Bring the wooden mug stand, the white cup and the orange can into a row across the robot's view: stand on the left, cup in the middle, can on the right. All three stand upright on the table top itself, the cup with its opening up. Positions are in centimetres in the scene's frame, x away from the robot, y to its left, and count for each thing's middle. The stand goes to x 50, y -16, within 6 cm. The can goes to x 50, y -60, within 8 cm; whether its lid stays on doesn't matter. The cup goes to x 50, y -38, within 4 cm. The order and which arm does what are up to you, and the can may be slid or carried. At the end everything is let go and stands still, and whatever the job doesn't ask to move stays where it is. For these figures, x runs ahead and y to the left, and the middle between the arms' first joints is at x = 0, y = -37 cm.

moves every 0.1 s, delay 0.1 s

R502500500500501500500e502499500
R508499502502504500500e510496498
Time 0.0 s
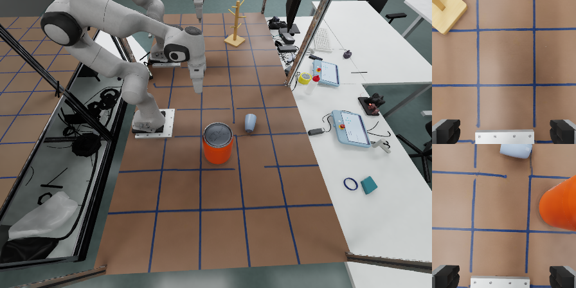C561 R475668433502600497505497400078e359582430 L469669618500600500502500400079e354583617

R518499504504510501500e521491497
R530499506506517501500e537486495
R543502508508523502500e554482493
R556507509510528504500e571480492
R567513508511534506500e586481493
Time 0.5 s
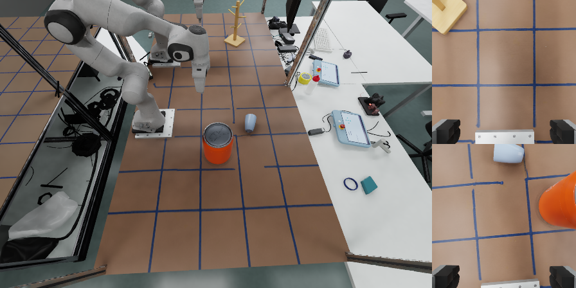C561 R482666434502600501489501401078e366580429 L469669618500600500502500400079e354583617

R577520506510539507500e598485496
R585529502508543508500e608491500
R590539499506545509500e614500505
R592548496504547509500e617510510
R593556493502548509500e616521515
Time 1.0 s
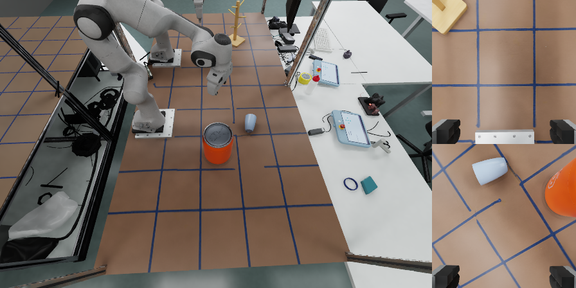C561 R507672435500599512442509419078e396576429 L469669618500600500502500400079e354583617

R591563489499549509500e613532518
R587568486497548508500e607541522
R582570485494546506500e598549526
R576570486493542504500e588554528
R569568487492539503500e578557529
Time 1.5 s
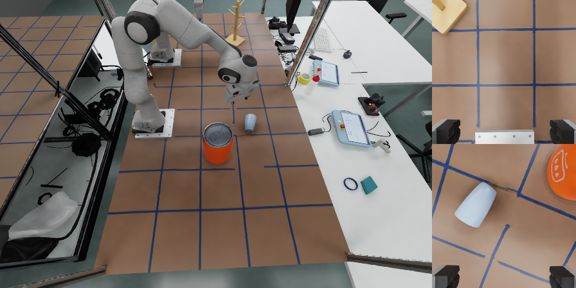C561 R535693430497599511406501466078e431586435 L469669618500600500502500400079e354583617

R561563489491534501500e566557528
R552557490491530500500e555555525
R543548492492525499500e543549522
R534538494493519499500e532541518
R526526496495513498500e522530514
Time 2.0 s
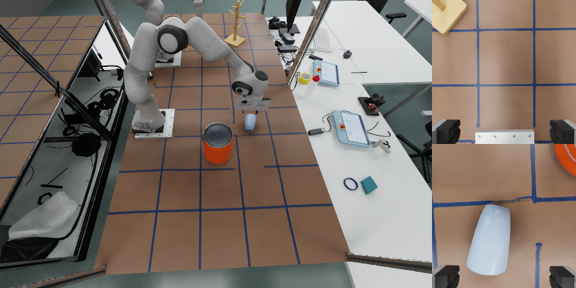C561 R552715427498600502400498505078e452602443 L469669618500600500502500400079e354583617

R518514498497508498500e513519509
R511507499499505498500
R507503500499503499500
R505502500500503499500
R504502500
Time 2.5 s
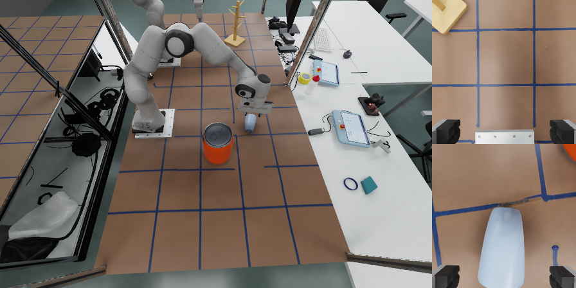C561 R557719426499600499401499512078e456608445 L469669618500600500502500400079e354583617

R503503500
R502503500
R501503500
R501502501
hold
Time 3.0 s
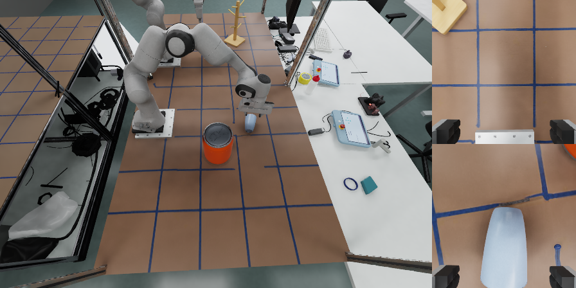C561 R557719426499600499401499514078e457609446 L469669618500600500502500400079e354583617

hold
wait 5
R499506498500501500500
R498512497500502500500
R497525494500504500500
R496536492500506500500
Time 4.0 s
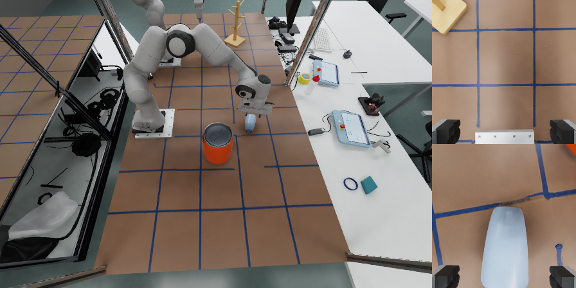C561 R557721426499600499401499516078e457610446 L469669618500600500502500400079e354583617

R497539492500505500500
R498538494500503500500
R500532497
R502526500
R504521501
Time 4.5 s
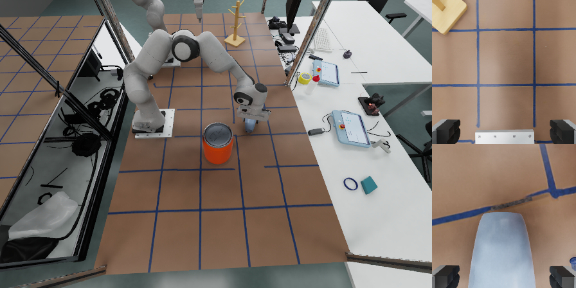C561 R555734424498600497402499520078e461616447 L469669618500600500502500400079e354583617

R504519501
R504515500
R504513500
R504509500
R504506500
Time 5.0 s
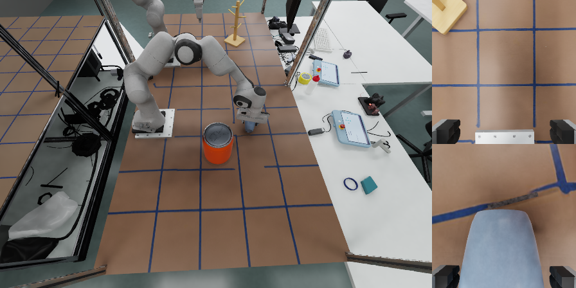C561 R556739424498600497402499521078e463620447 L469669618500600500502500400079e354583617

R504503500
R503502501
R502502500501499499495
R501501500501499499495
R500501500500499500491
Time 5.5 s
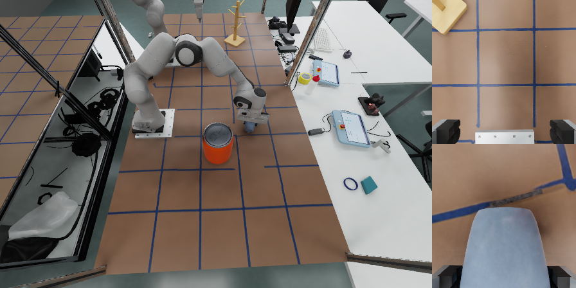C561 R557740424499600499402499521071e464621446 L469669618500600500502500400079e354583617

R500501500500499500491
R499500500500499500495
R499500500500499500495
R499494500500500500495
R499488500500500500506
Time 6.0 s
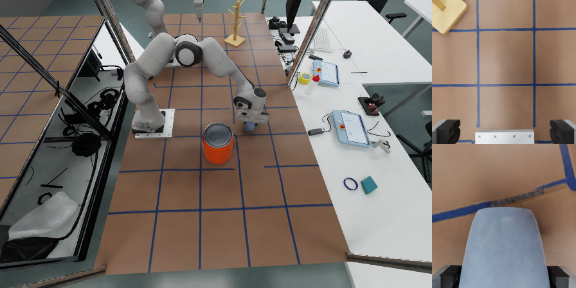C561 R557741424499600499402500520070e464621446 L469669618500600500502500400079e354583617

R499475500
R499462500
R497459500
R494460499
R490471499499500503500
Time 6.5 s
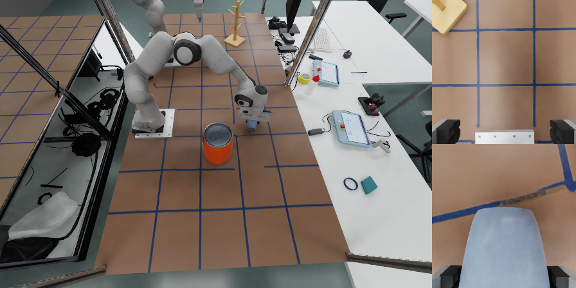C561 R559734424502600500402502521070e463618445 L469669618500600500502500400079e354583617

R487482499498500504500
R486490500498500504500
R485493500498500504500
R486493500498500504500
R487492500498500503500
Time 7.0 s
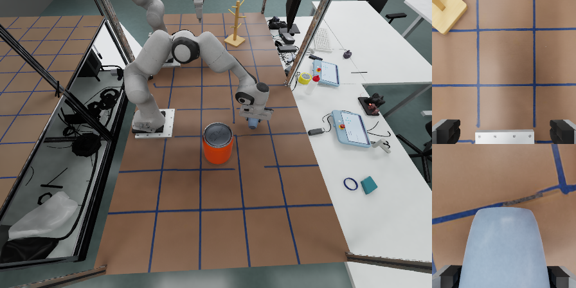C561 R560730424502600501402502520070e461615445 L469669618500600500502500400079e354583617

R489492500498500503500
R492492500
R495495500
R498498500
hold
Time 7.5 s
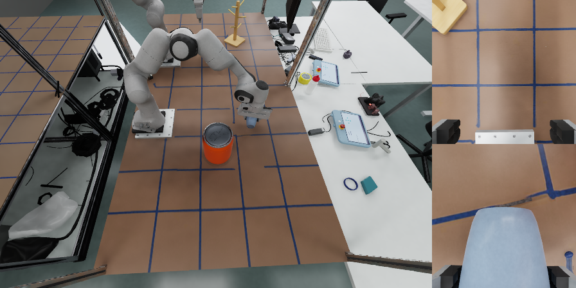C561 R556728424499600499402499520070e460613446 L469669618500600500502500400079e354583617

R501502500
R502502500
R502502500
R502502500
R502501500
R502502500
R502501500
R502501500
R500500507503499499500
R497498514505499498500
R492494527511498497500
R487489539516497496500
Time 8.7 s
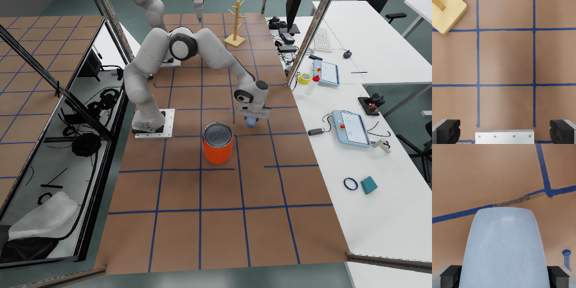C561 R556728426499600500402499520070e459612446 L469669618500600500502500400079e354583617

R485486540518496495500
R482483540519496494500
R481482540520495494500
R480482539521495494500
R479483541521496494500
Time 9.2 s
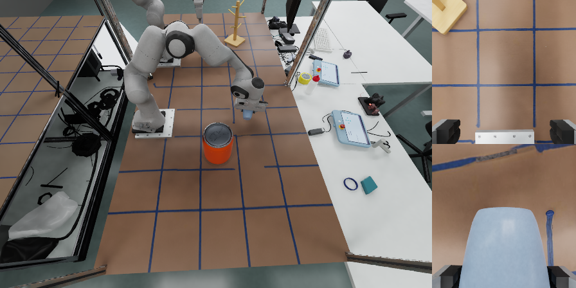C561 R551725442500598519401497515070e456607444 L469669618500600500502500400079e354583617

R479484542521496494500
R479485540520496494500
R480486541520496494500
R480486541521496495500
R480487540520496495500
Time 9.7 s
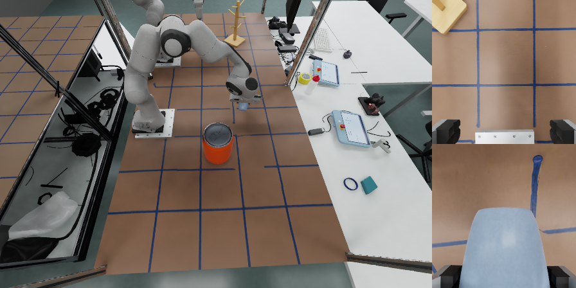C561 R544722459501591542401497510070e452602441 L469669618500600500502500400079e354583617

R480488540521496496500
R480489541521496496500
R481489539521496496500
R481491540521496496500
R481492541522496496500
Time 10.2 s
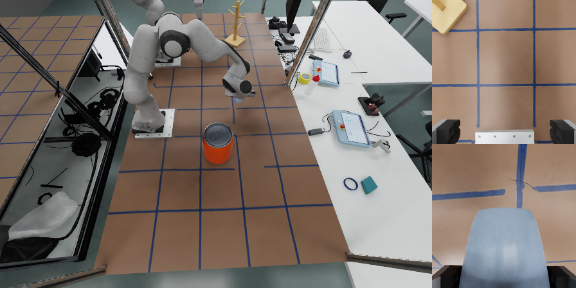C561 R537721476500579562400497504070e451601440 L469669618500600500502500400079e354583617

R483493539521496496500
R484496539521497497500
R485499540521497497500
R487502539521497497500
R487505540522497497500
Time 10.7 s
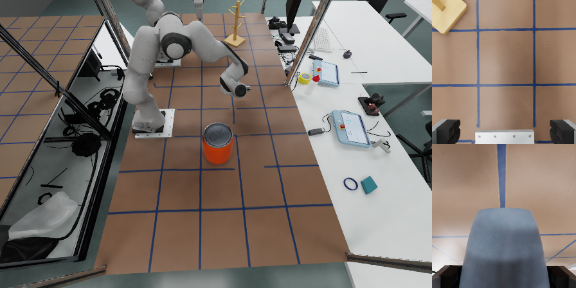C561 R529720492496562578400497497070e452602439 L469669618500600500502500400079e354583617

R488506541522498498500
R491506540522498498500
R493507541522499498500
R495507542523499498500
R497508542523499498500
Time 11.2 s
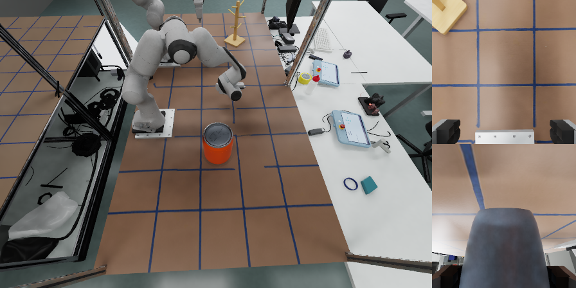C561 R520723508489543590401496490070e456607440 L469669618500600500502500400079e354583617

R498510540522500498500
R501511536521501498500
R503510531519502498500
R506507524516502497500
R510507517513503497500
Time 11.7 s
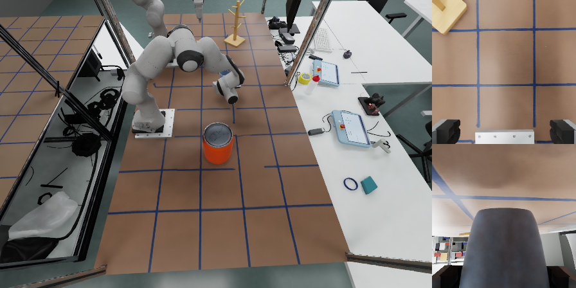C561 R513728522483524596401496484070e463617441 L469669618500600500502500400079e354583617

R512507512511504497500
R513507508509504497500
R512506507509504497500
R512505506508504497500
R512502505507504498500
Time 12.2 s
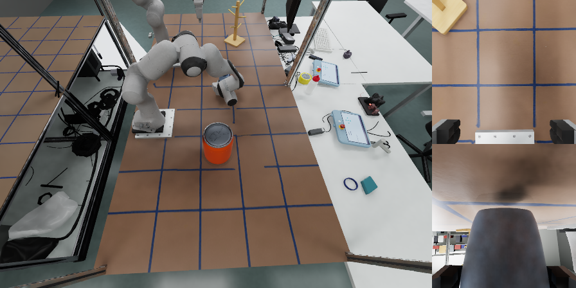C561 R512733526482518597402497482070e466624441 L469669618500600500502500400079e354583617

R512502504506505498500
R512503503506505497500
R512503502506505497500
R512501502506505497500
R512500502505505497500
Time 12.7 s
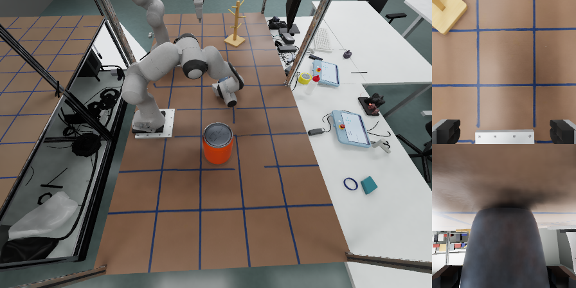C561 R512735527482516597402497482070e467626442 L469669618500600500502500400079e354583617

R512499501505505497500
R511499501504505497500
R511499501504505497500
R511499501504505497500
R510499501504504498500
R507499500503502499500
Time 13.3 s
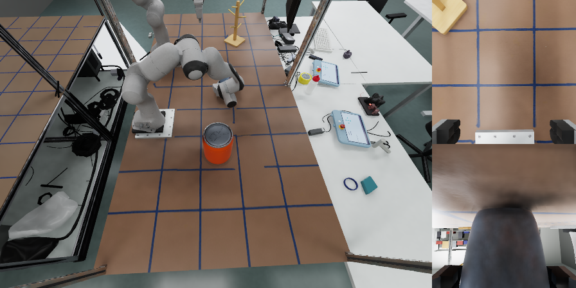C561 R514735527485514598401499485070e468627441 L469669618500600500502500400079e354583617

R504499500
hold
hold
R499499501
R498499501
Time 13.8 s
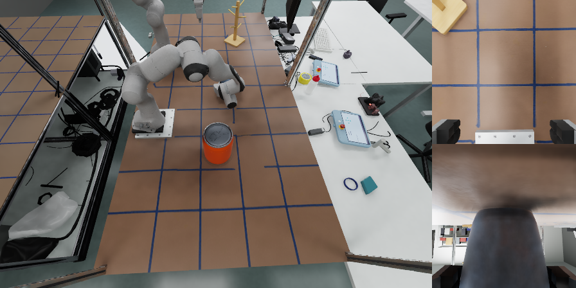C561 R516735527486512598401500486070e468629440 L469669618500600500502500400079e354583617

hold
hold
hold
R499500500499500500514
R499500499499500500509
R499500499499500500507
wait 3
R499500498
R499499496
R500499489
R501498482
R502494471
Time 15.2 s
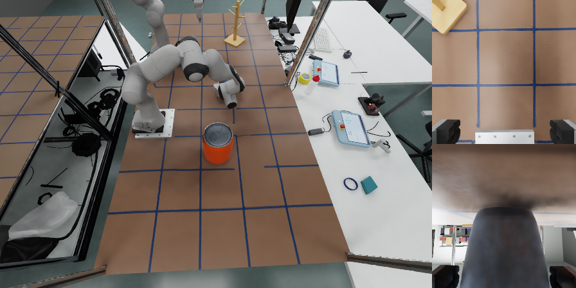C561 R516735526486512598401500486078e468629440 L469669618500600500502500400079e354583617

R502489462
R501477452
R499468446
R495458440497500500500
R491451438494501501500
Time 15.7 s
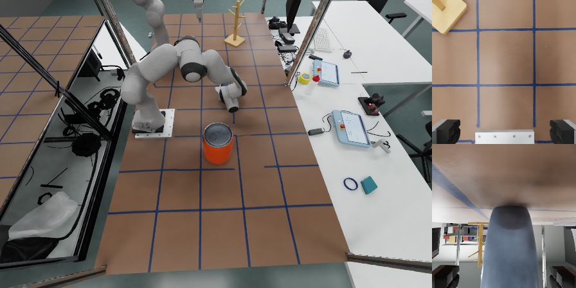C561 R519731513489512599401501489078e466624434 L469669618500600500502500400079e354583617

R486448435491502502500
R481447434489503503500
R478448433487504503500
R476449433487505503500
R475450433487505503500
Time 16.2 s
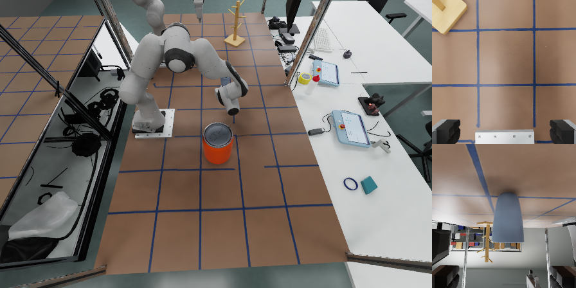C561 R519714489495521598400500495078e455605427 L469669618500600500502500400079e354583617

R475451434487505503500
R476452434487506503500
R477452435487506503500
R478453435487506503500
R478454435488506503500
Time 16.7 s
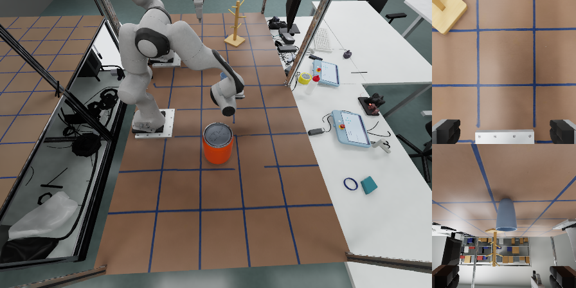C561 R516698464503535594400500504078e437589424 L469669618500600500502500400079e354583617

R479462441490504503500
R480470448492503503500
R482478453494502503500
R485487468496501503500
R486491467497501503500
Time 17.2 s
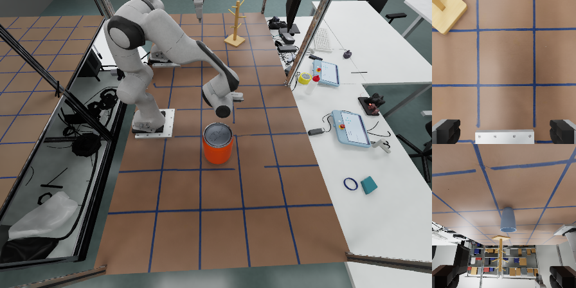C561 R512685443509545589401501510078e422581423 L469669618500600500502500400079e354583617

R487493464497500503500
R486492457497500503500
R489493464498500503500
R491491461498500503500
R492491459498499502500
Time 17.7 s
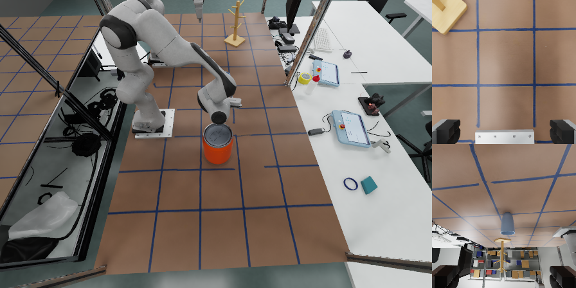C561 R508682430511546588401500513078e419580420 L469669618500600500502500400079e354583617

R492490454497499502500
R494492462497499502500
R494493460498499502500
R493494458498498503500
R493494453498498503500
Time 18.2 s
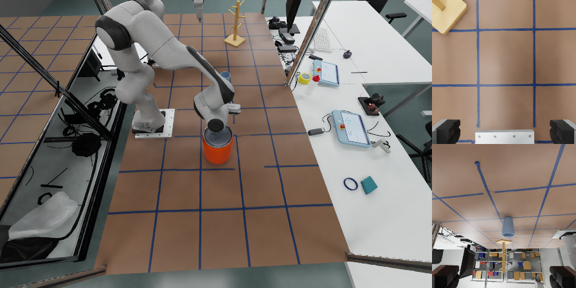C561 R506679416513548587401501514078e418580418 L469669618500600500502500400079e354583617

R495496461498498503500
R496497459498499503500
R495498457498498503500
R494498451498498503500
R496499459498498503500
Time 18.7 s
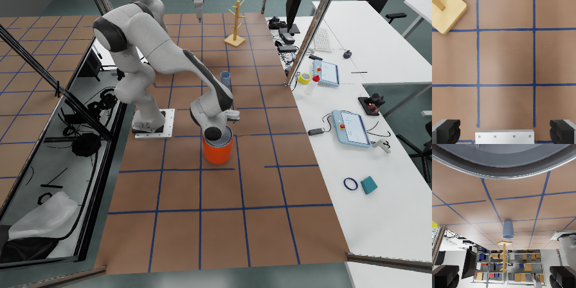C561 R503676402513549586401500515078e418581415 L469669618500600500502500400079e354583617

R495500457498498502500
R495500456498498502500
R494499451497498502500
R495500459498498502500
R494503457498498502500
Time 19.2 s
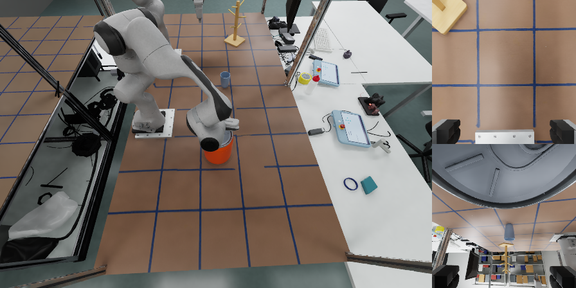C561 R502674388515551585401500517078e420583410 L469669618500600500502500400079e354583617

R493506455497497502500
R492507449497497502500
R494507459497498502500
R494510457497498503500
R493513456497498503500
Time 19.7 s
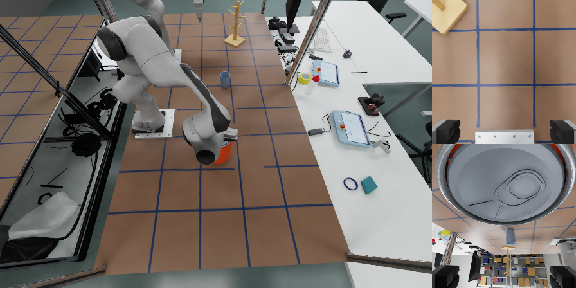C561 R499674373516552584402501518078e423586405 L469669618500600500502500400079e354583617

R491515451497498503500
R493513459498498503500
R492516458498497503500
R492518456498497502500
R491520453498497502500
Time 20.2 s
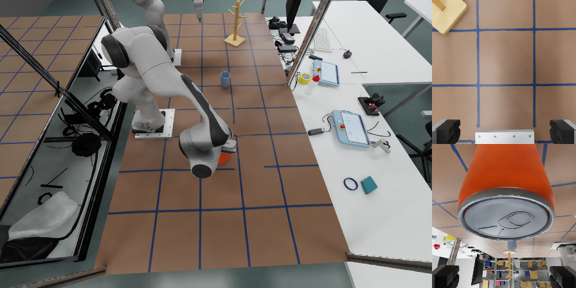C561 R497677360517554582402501520078e427590399 L469669618500600500502500400079e354583617

R492517460498497503500
R492518462499497503500
R494517467499496503500
R495516469499496503500
R495515472499496503500
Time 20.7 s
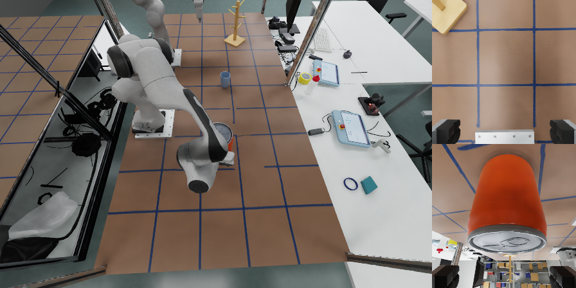C561 R495682348518555582402502520078e431596392 L469669618500600500502500400079e354583617

R494513475499497503500
R494511479499497502500
R494510482499497502500
R495509484499497502500
R495508484499497503500
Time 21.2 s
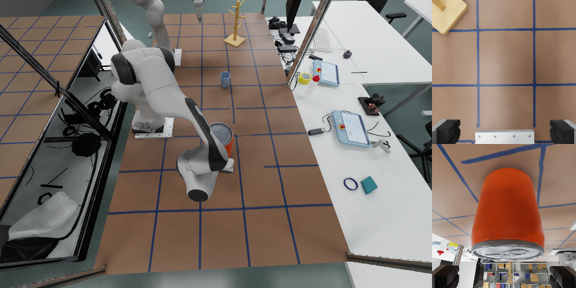C561 R495685341518555581402502520078e433600388 L469669618500600500502500400079e354583617

R495508484499497503500
R494508485499497503500
R494507488499497502500
R495507490499497502500
R495505492499497502500
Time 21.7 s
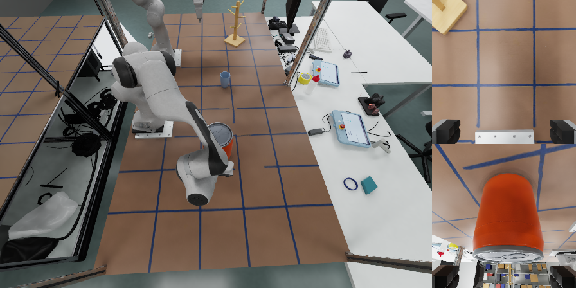C561 R494686339518556581402502520078e433602386 L469669618500600500502500400079e354583617

R495505493500497503500
R495504494500497503500
R495504494499497503500
R496504494499498502500
R498503496
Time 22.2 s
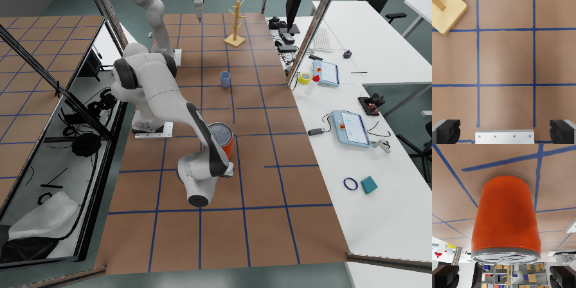C561 R494687337516556581402500519078e434603385 L469669618500600500502500400079e354583617

R499502498
hold
hold
hold
hold
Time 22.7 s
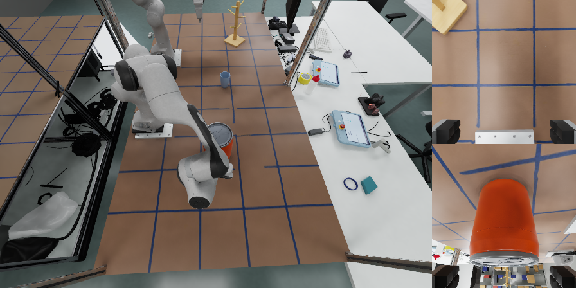C561 R493688336514556581402499518078e435605384 L469669618500600500502500400079e354583617

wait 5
R500506501
R500512501
R500527502
R500541502
R501544501
R502549502
R504550502
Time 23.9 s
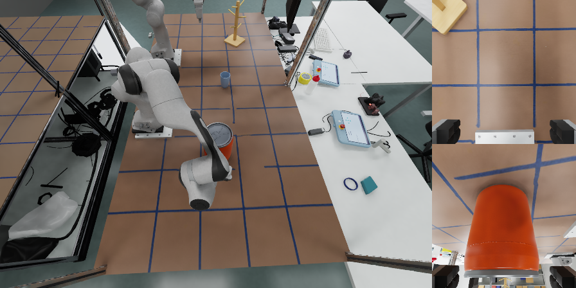C561 R492697337513556582401499516078e437608383 L469669618500600500502500400079e354583617

R505552503
R505538502
R506538504499503498500
R508540505499503498500
R509543507499504498500
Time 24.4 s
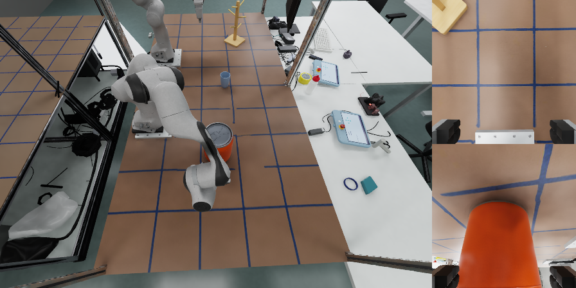C561 R491712338511556582401498514078e440615380 L469669618500600500502500400079e354583617

R509547514500504498500
R510548519500504498500
R509540519499503498500
R510533524499503499500
R512526528498503499500
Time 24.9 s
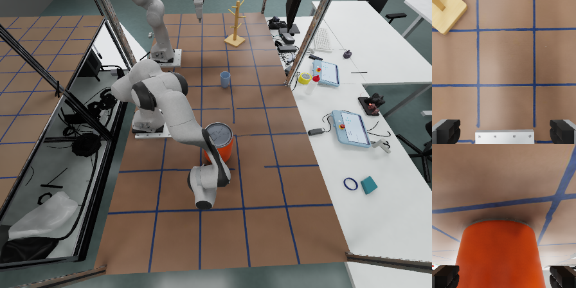C561 R493727343511555583401498514078e444621379 L469669618500600500502500400079e354583617

R513518532498504499500
R512513535498504499500
R511507539498504498500
R510502542498504498500
R510498547498504498500
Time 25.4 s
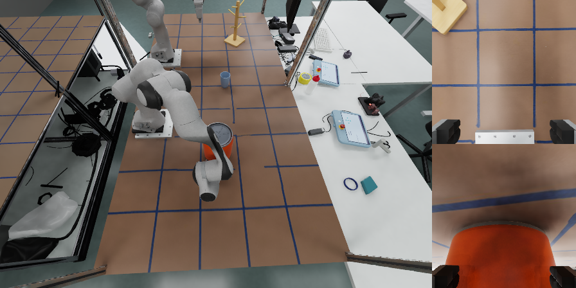C561 R496735354510555583401498514078e447621382 L469669618500600500502500400079e354583617

R510495550498504499500
R508495545498504499500
R507496547498505499500
R507496548498505499500
R507497547498505499500
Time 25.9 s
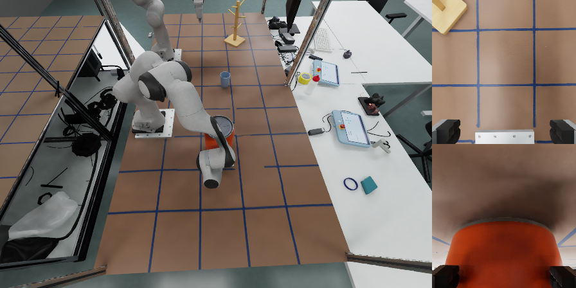C561 R499734369510555583401498513078e448615389 L469669618500600500502500400079e354583617

R507497549498505499500
R508497551497504499500
R507497548497504499500
R506497549497504500500
R506497550498504500500
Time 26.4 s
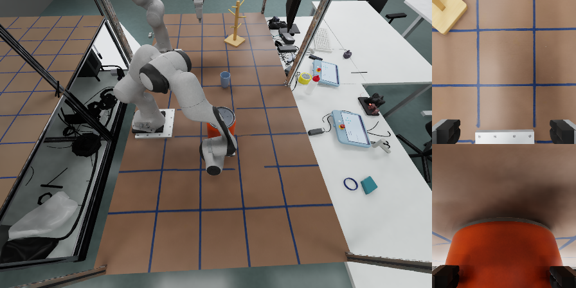C561 R503734386511555583401499514078e449610396 L469669618500600500502500400079e354583617

R505497546498505500500
R506497547498505500500
R506497548498505500500
R506497545497505500500
R506497547497504500500
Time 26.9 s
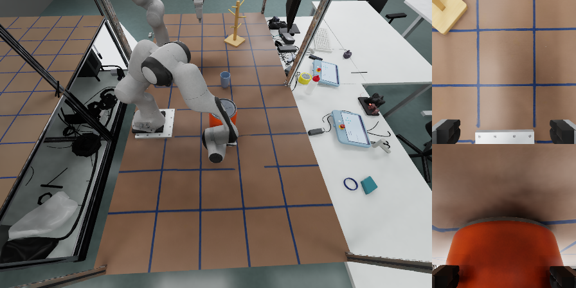C561 R506734402511554583401500514078e450606402 L469669618500600500502500400079e354583617

R506497548497504501500
R505497545498504501500
R505497546498505501500
R505498547498505501500
R504498544497505502500
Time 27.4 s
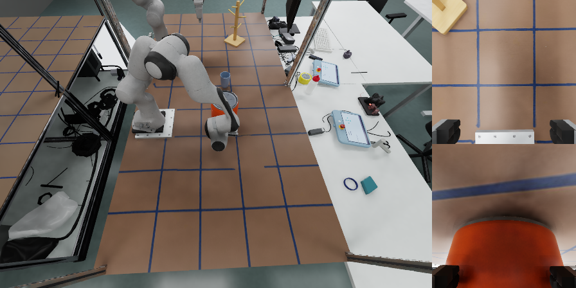C561 R509734419512554583401501513078e450604409 L469669618500600500502500400079e354583617

R504498545497505502500
R505498546497505502500
R504497542497505502500
R504498543498505502500
R505498544498505502500
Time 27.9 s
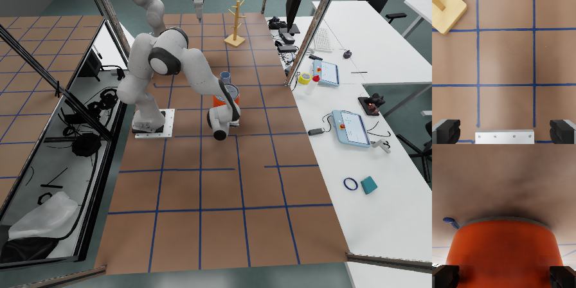C561 R512734436512554583401501514078e451603415 L469669618500600500502500400079e354583617

R504498542498505503500
R504498539497505503500
R502497529497504503500
R500495521497505503500
R497491502498505502500
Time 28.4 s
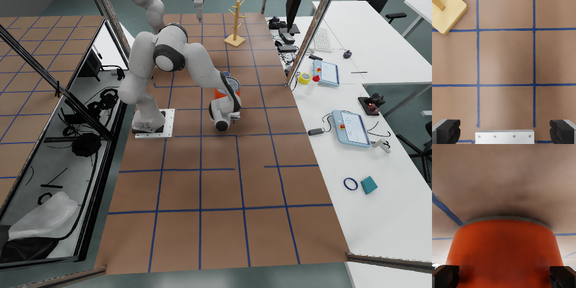C561 R514734450512554583401501513078e452602420 L469669618500600500502500400079e354583617

R494487488498505502500
R492476475498505502500
R489466466498505503500
R487454465499504503500
R486445467500503503500
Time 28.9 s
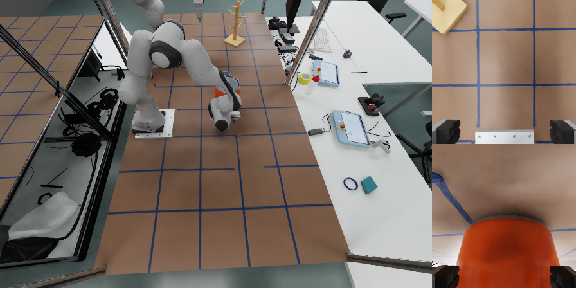C561 R515729445513556582401502515078e448599421 L469669618500600500502500400079e354583617

R486451477500503503500
R486459485500503503500
R487475494500502503500
R488487499500502503500
R489495500500502504500
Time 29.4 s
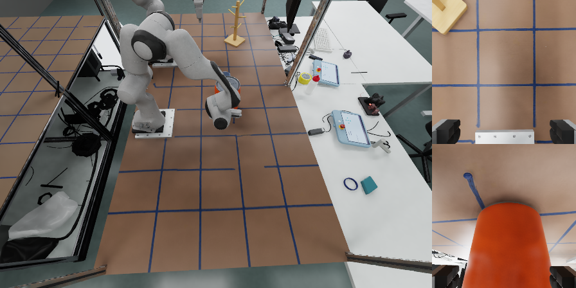C561 R514714437515556582401503516078e439591420 L469669618500600500502500400079e354583617

R490498500500502504500
R491499499500502503500
R493498499500502503500
R494497499500502502500
R496497499
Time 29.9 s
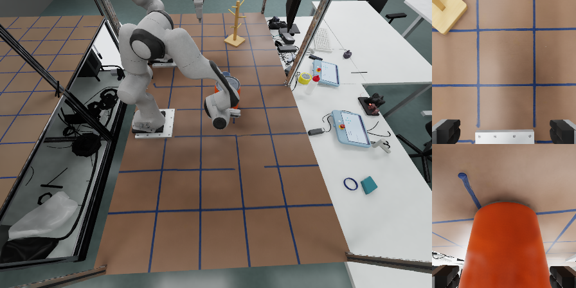C561 R512714437514556582401501517078e438590420 L469669618500600500502500400079e354583617

R498497499
hold
hold
hold
R501502500
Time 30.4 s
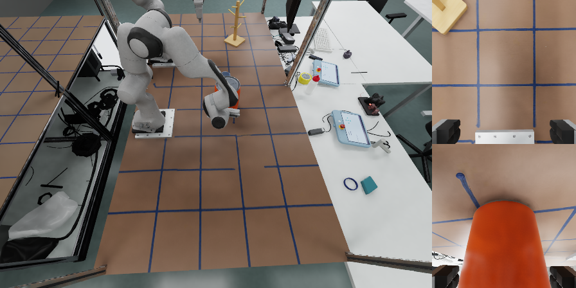C561 R511713437514556581402500518078e436589420 L469669618500600500502500400079e355582617

R501502500
R501502500
R501502500
R501502500
R501502500
R501502500
R501502500 L502498501e502499500
R501502500 L509494503500497500500e508496499
R501502500 L520487507499494500500e518492499
R501502500 L534479512498491500500e531488498
R501502500 L547473519498487501500e547483498
L559470526497483502500e561480499
L569469532497480504500e574480501
L578471539496478504500e585482503
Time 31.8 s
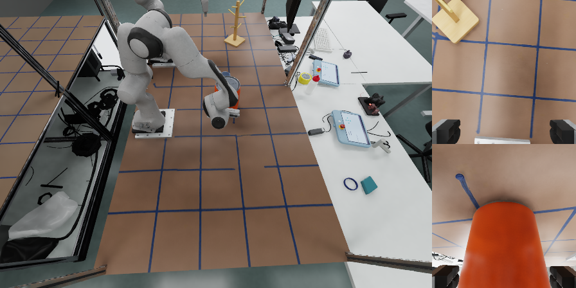C561 R511713437514556581402500518078e436589420 L481660624504600499514498401079e363579617

L585474545496476505500e594486506
L589479552496475505500e600492509
L590484557497474505500e603500512
L589490562498474505500e603508515
L586495565498474504500e600515518
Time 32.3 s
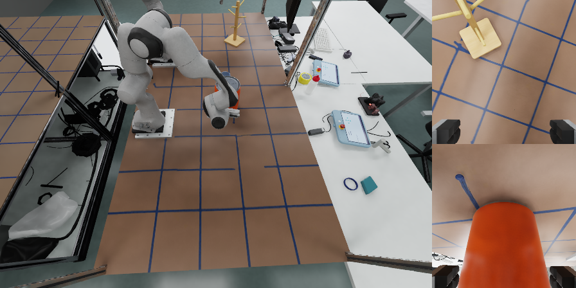C561 R511714437514556581402499518078e436589420 L508649643504600497541496409079e390576620

L581500565499475504500e596523521
L574504565499477504500e589528523
L567507561500478504500e582533523
L559510556500480503500e573535523
L551511550500482502500e563535522
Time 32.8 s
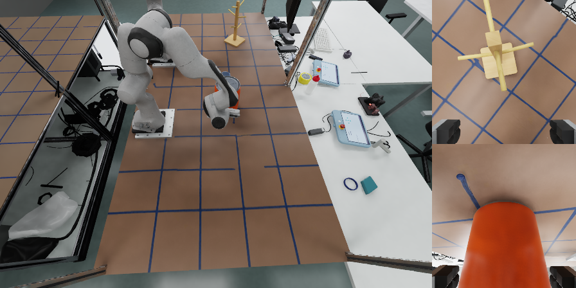C561 R511713437515556581402500518078e436589420 L532650668502600499565498424079e418582627

L543510541500485502500e553533519
L534508532499488502500e542529516
L526505521499491501500e531523512
L518502512499494501500e521516508
L512500505499496500500
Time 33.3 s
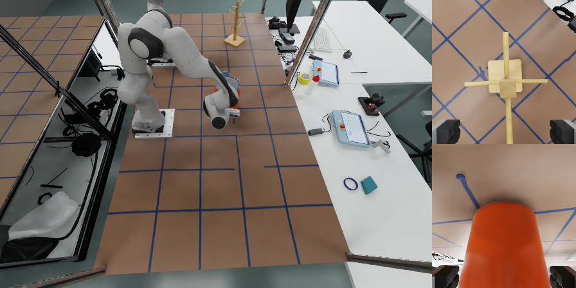C561 R511714437514556581402500517078e437589420 L543654682500600501575500434079e433590632

L508498502499497500500
L506498501498497500500
L505498501498497500500
L505499501498497500500
L504500501
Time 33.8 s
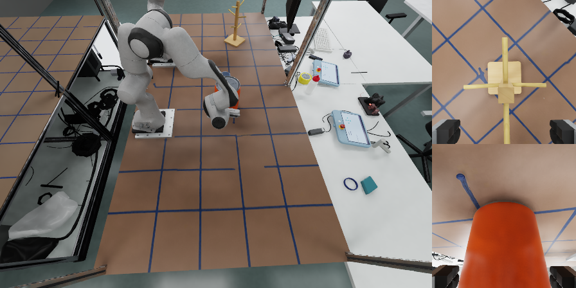C561 R511714437514556581402500517078e437589420 L544653682500600501576500435079e435592633

L503501501
L502501501
hold
hold
hold
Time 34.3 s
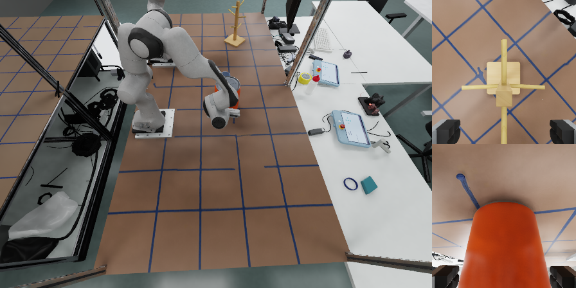C561 R511714437514556581402500517078e437589420 L546654683500600499577499437079e436593634

hold
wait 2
L501506502500500500494
L502513504500500500494
L505525507500500500489
L508536510500500500489
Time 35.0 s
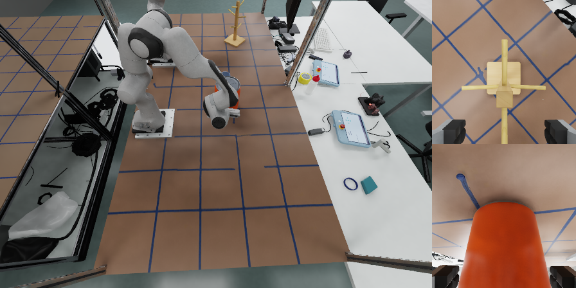C561 R511714437514556581402500517078e437589420 L546655683500600499578500437067e437593634

L508541509501500499489
L507542506
L505537503501501498490
L502531501501502498492
L500522500
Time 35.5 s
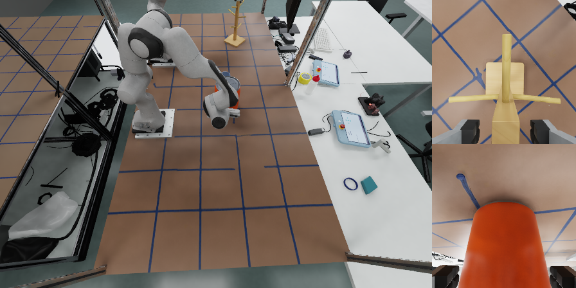C561 R511714437515556581402500518078e437589420 L548668686498600499578501438043e441597636

L500515499
L500509499500502498500
L500505498500502498500
L500504499501502497494
L500503499501502498494
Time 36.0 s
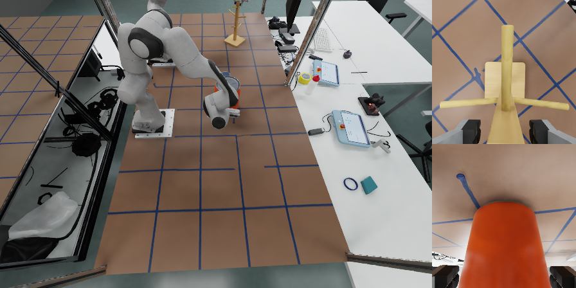C561 R511714437515556581402500518078e437589420 L548673686498600499579501438042e442598636

L499503499501502498489
L499503499501502498489
L499503498501502498489
L498502498500502499489
L497502498500502499494
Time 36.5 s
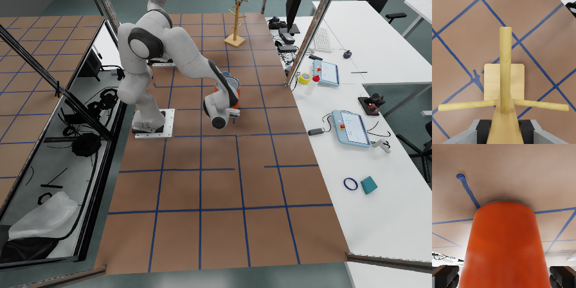C561 R511714437515556581402500518078e437589420 L548673686500600500578500438023e442598636

L497502498500501500494
L498498498500501500494
L498494498500501500504
L498485498
L499476498
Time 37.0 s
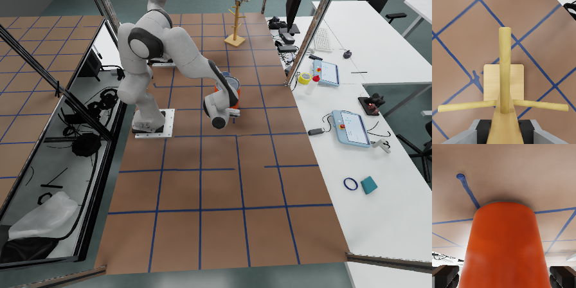C561 R511714437515556581402500518078e437589420 L548673686501600500578500437023e441597635

L499472499
L499468499
L499471499
L500476499
L500481500
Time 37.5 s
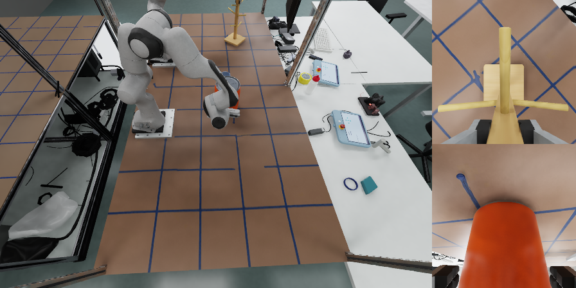C561 R511714437515556581402500518078e437589420 L547669685501600500578499437023e440596635

L501483500
L501486500
L501490501
L501495501
hold
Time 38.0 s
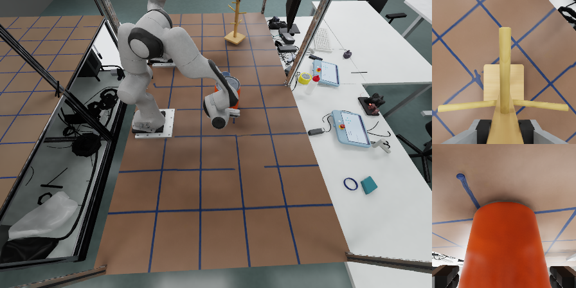C561 R511714437515556581402500518078e437589420 L548665685501600499577499437023e439596635

L500502502
L500502502
L500502502
L500502502
L500502502
L501502501
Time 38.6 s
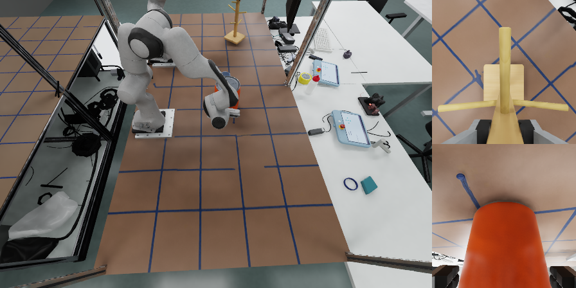C561 R511714437515556581402500518078e437589420 L547664685501600500577499436023e439596635

L501502501
hold
hold
hold
hold
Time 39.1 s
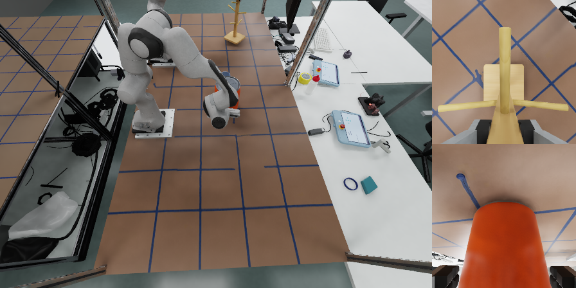C561 R511714437515556581402500518078e437589420 L547665685500600500577500436023e439596635

hold
L500499496
L498500492
L494500481
L490500471
L485500459
L480499451
L478498454
L475497453
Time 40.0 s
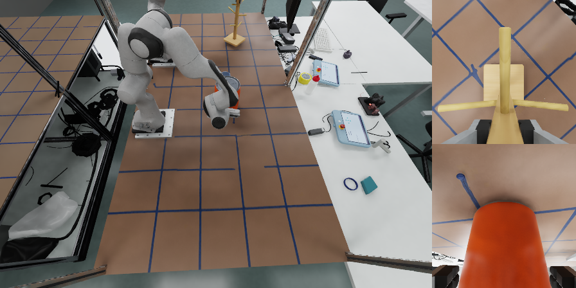C561 R511714437515556581402500518078e437589420 L547665675499600500576501435023e437593631

L473498452500497499500
L472498450500497499500
L476499460
L476499459
L475500458500498498500
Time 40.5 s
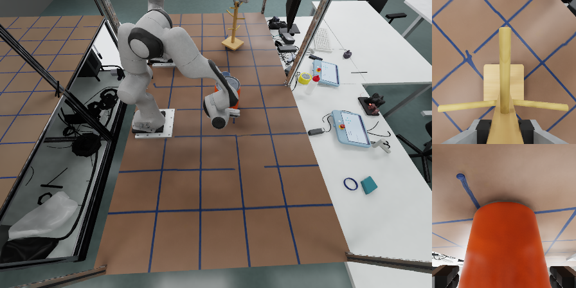C561 R511714437515556581402500518078e437589420 L542665660498600500576501435023e430588626

L474500453500498498500
L477500461
L476500459
L476500458500498498500
L474500454500498498500
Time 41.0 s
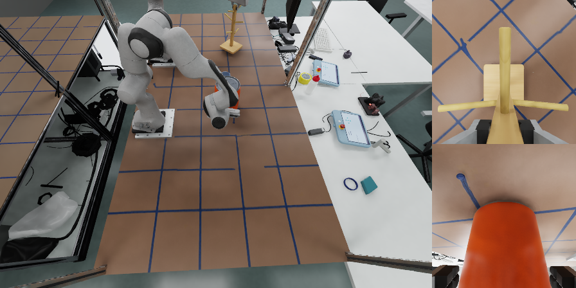C561 R511714437515556581402500518078e437589420 L538665646498600499576501435023e424584623

L477500462501498498500
L476499461501498498500
L476499459501497498500
L474500454500497498500
L477500463500498498500
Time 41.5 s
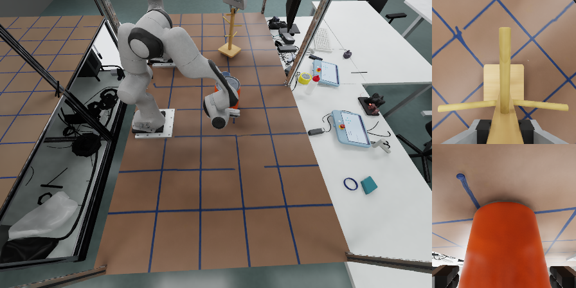C561 R511714437515556581402500518078e437589420 L533665632498600499576501435023e419581620

L477500462
L476500461501498498500
L474500456501498498500
L477500464501498498500
L477501462500498498500
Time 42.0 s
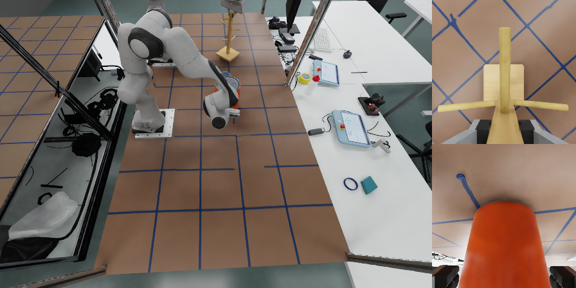C561 R511714437515556581402500518078e437589420 L529664618498600499576501435023e414580617

L476501461500497497500
L475502457500497497500
L478502466500498498500
L477502464
L477503463500498498500
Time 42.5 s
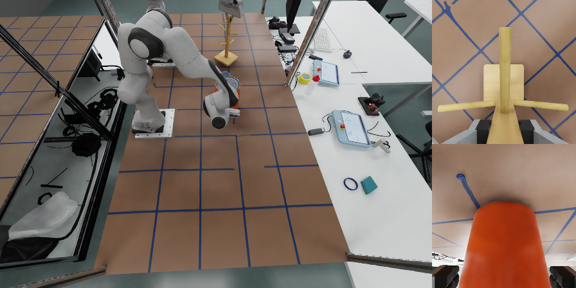C561 R511714437515556581402500518078e437589420 L524665604498600499576501435023e411578615

L476504461500497498500
L476507459500497498500
L477509462500497498500
L478510468500498498500
L482508480500498498500
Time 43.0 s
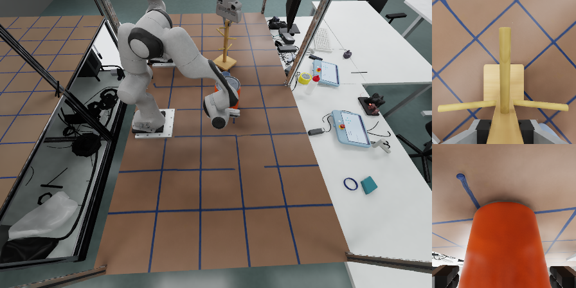C561 R511714437515556581402500518078e437589420 L520666590498600500576501435023e409578613

L484508485500498498500
L485508488500497498500
L486508488500497498500
L486508487500497498500
L487507490500498498500
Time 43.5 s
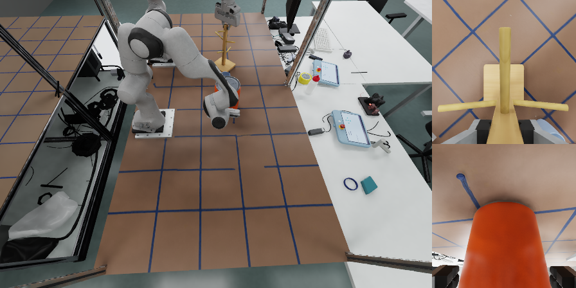C561 R511714437515556581402500518078e437589420 L518669584498600500576501435023e409578612

L488508491
L489509493
L489510493500498498500
L490510494500498498500
L491510495500498498500
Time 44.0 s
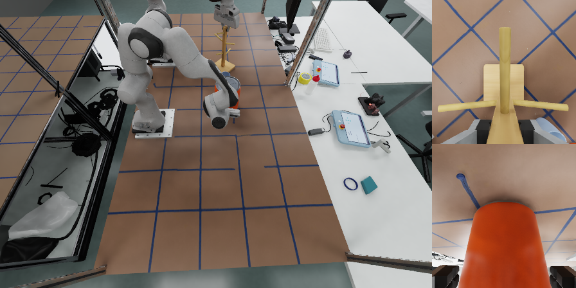C561 R511714437515556581402500518078e437589420 L517671582499600500576501435023e408578612

L492508495
L492506496
L493505496
L493505496
L493505496
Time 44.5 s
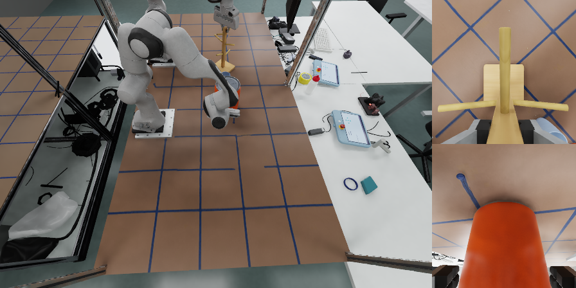C561 R511714437515556581402500518078e437589420 L516672582499600499576500435023e408578612

L493504497
L494502498
L495502500
L496502500
L496502500
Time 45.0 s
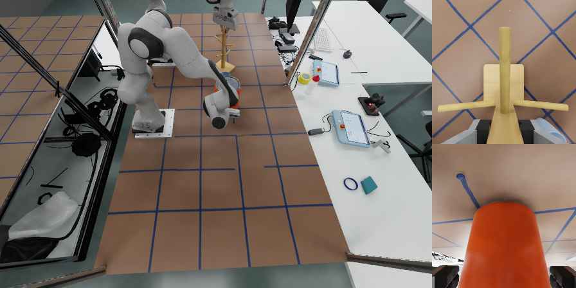C561 R511714437515556581402500518078e437589420 L515673581501600500577499436023e407578612

L497502500
L498503500
L498503500
L499503500
L499503500
L499503500
L499503500
L499503500
L499503500
L499503500
L499503500500500501523
L499503500500500501523
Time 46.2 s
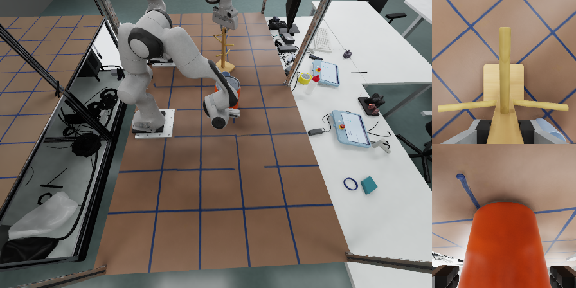C561 R511714437515556581402500518078e437589420 L515673581501600500577499436026e407578612

L500501500500500501516
L504496499
L506492499
L507492499
L506493499
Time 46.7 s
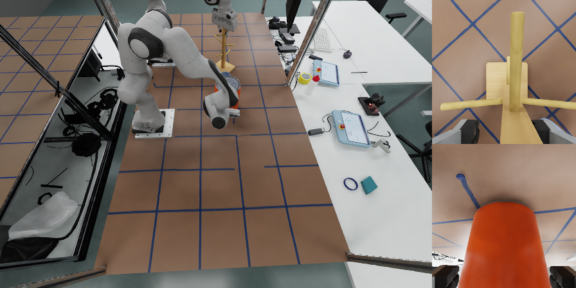C561 R511714437515556581402500518078e437589420 L513675581499600500577501436045e407578612

L504495499
L502491500
L500486500
L497471502500499501515
L493457504500499501515
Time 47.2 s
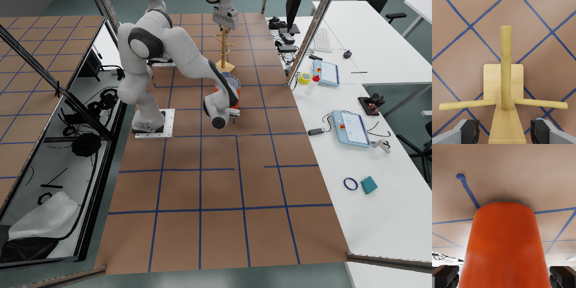C561 R511714437515556581402500518078e437589420 L515672580501600500577499436048e406577612

L484447510500500501522
L476443515500500501513
L474454517500500501513
L475465517499500500506
L482482513499501501505
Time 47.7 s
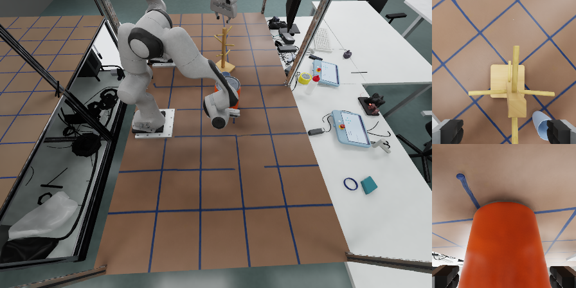C561 R511714437515556581402500518078e437589420 L511654583501600501578500438075e398576613

L487495510
L490503508
L492506507
L493505506
L494503506
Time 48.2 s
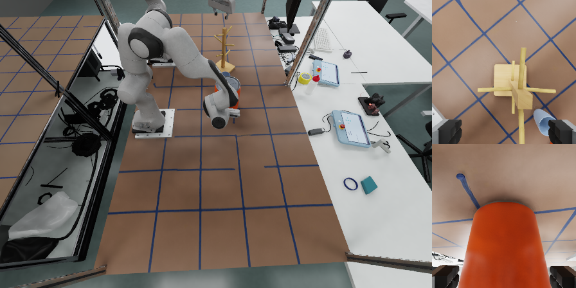C561 R511714437515556581402500518078e437589420 L508650584500600500578500438076e393575614

L496500504
L497498502
L498498501
hold
hold
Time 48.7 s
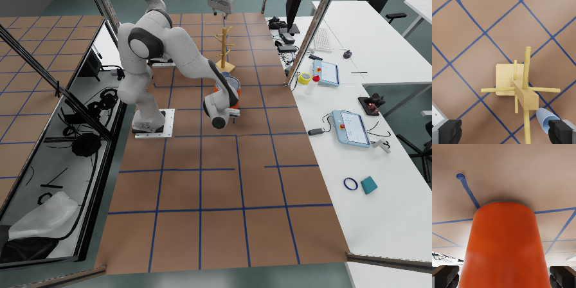C561 R511714437515556581402500518078e437589420 L507651586500600500577500437076e392575614

hold
hold
hold
hold
hold
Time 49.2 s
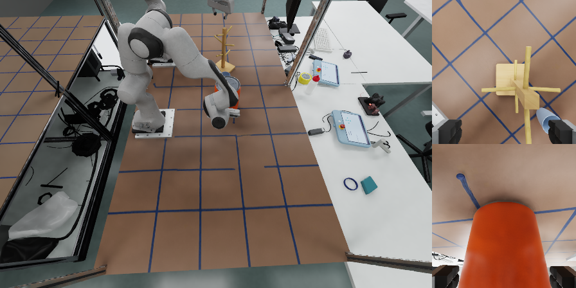C561 R511714437515556581402500518078e437589420 L507651586500600500577500437076e392575614

hold
hold
hold
hold
hold
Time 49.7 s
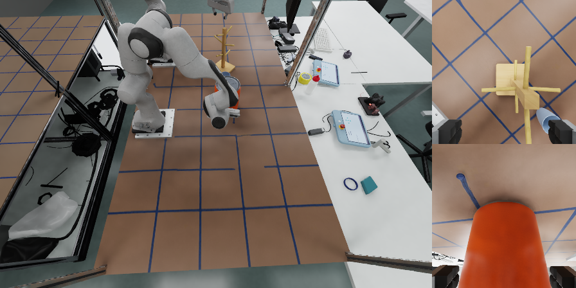C561 R511714437515556581402500518078e437589420 L507651586500600500577500437076e392575614

hold
hold
hold
hold
hold
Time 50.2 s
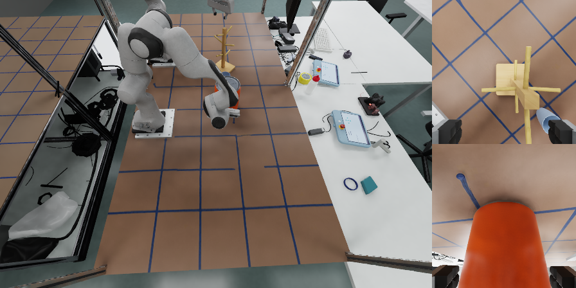C561 R511714437515556581402500518078e437589420 L507651586500600500577500437076e392575614

done
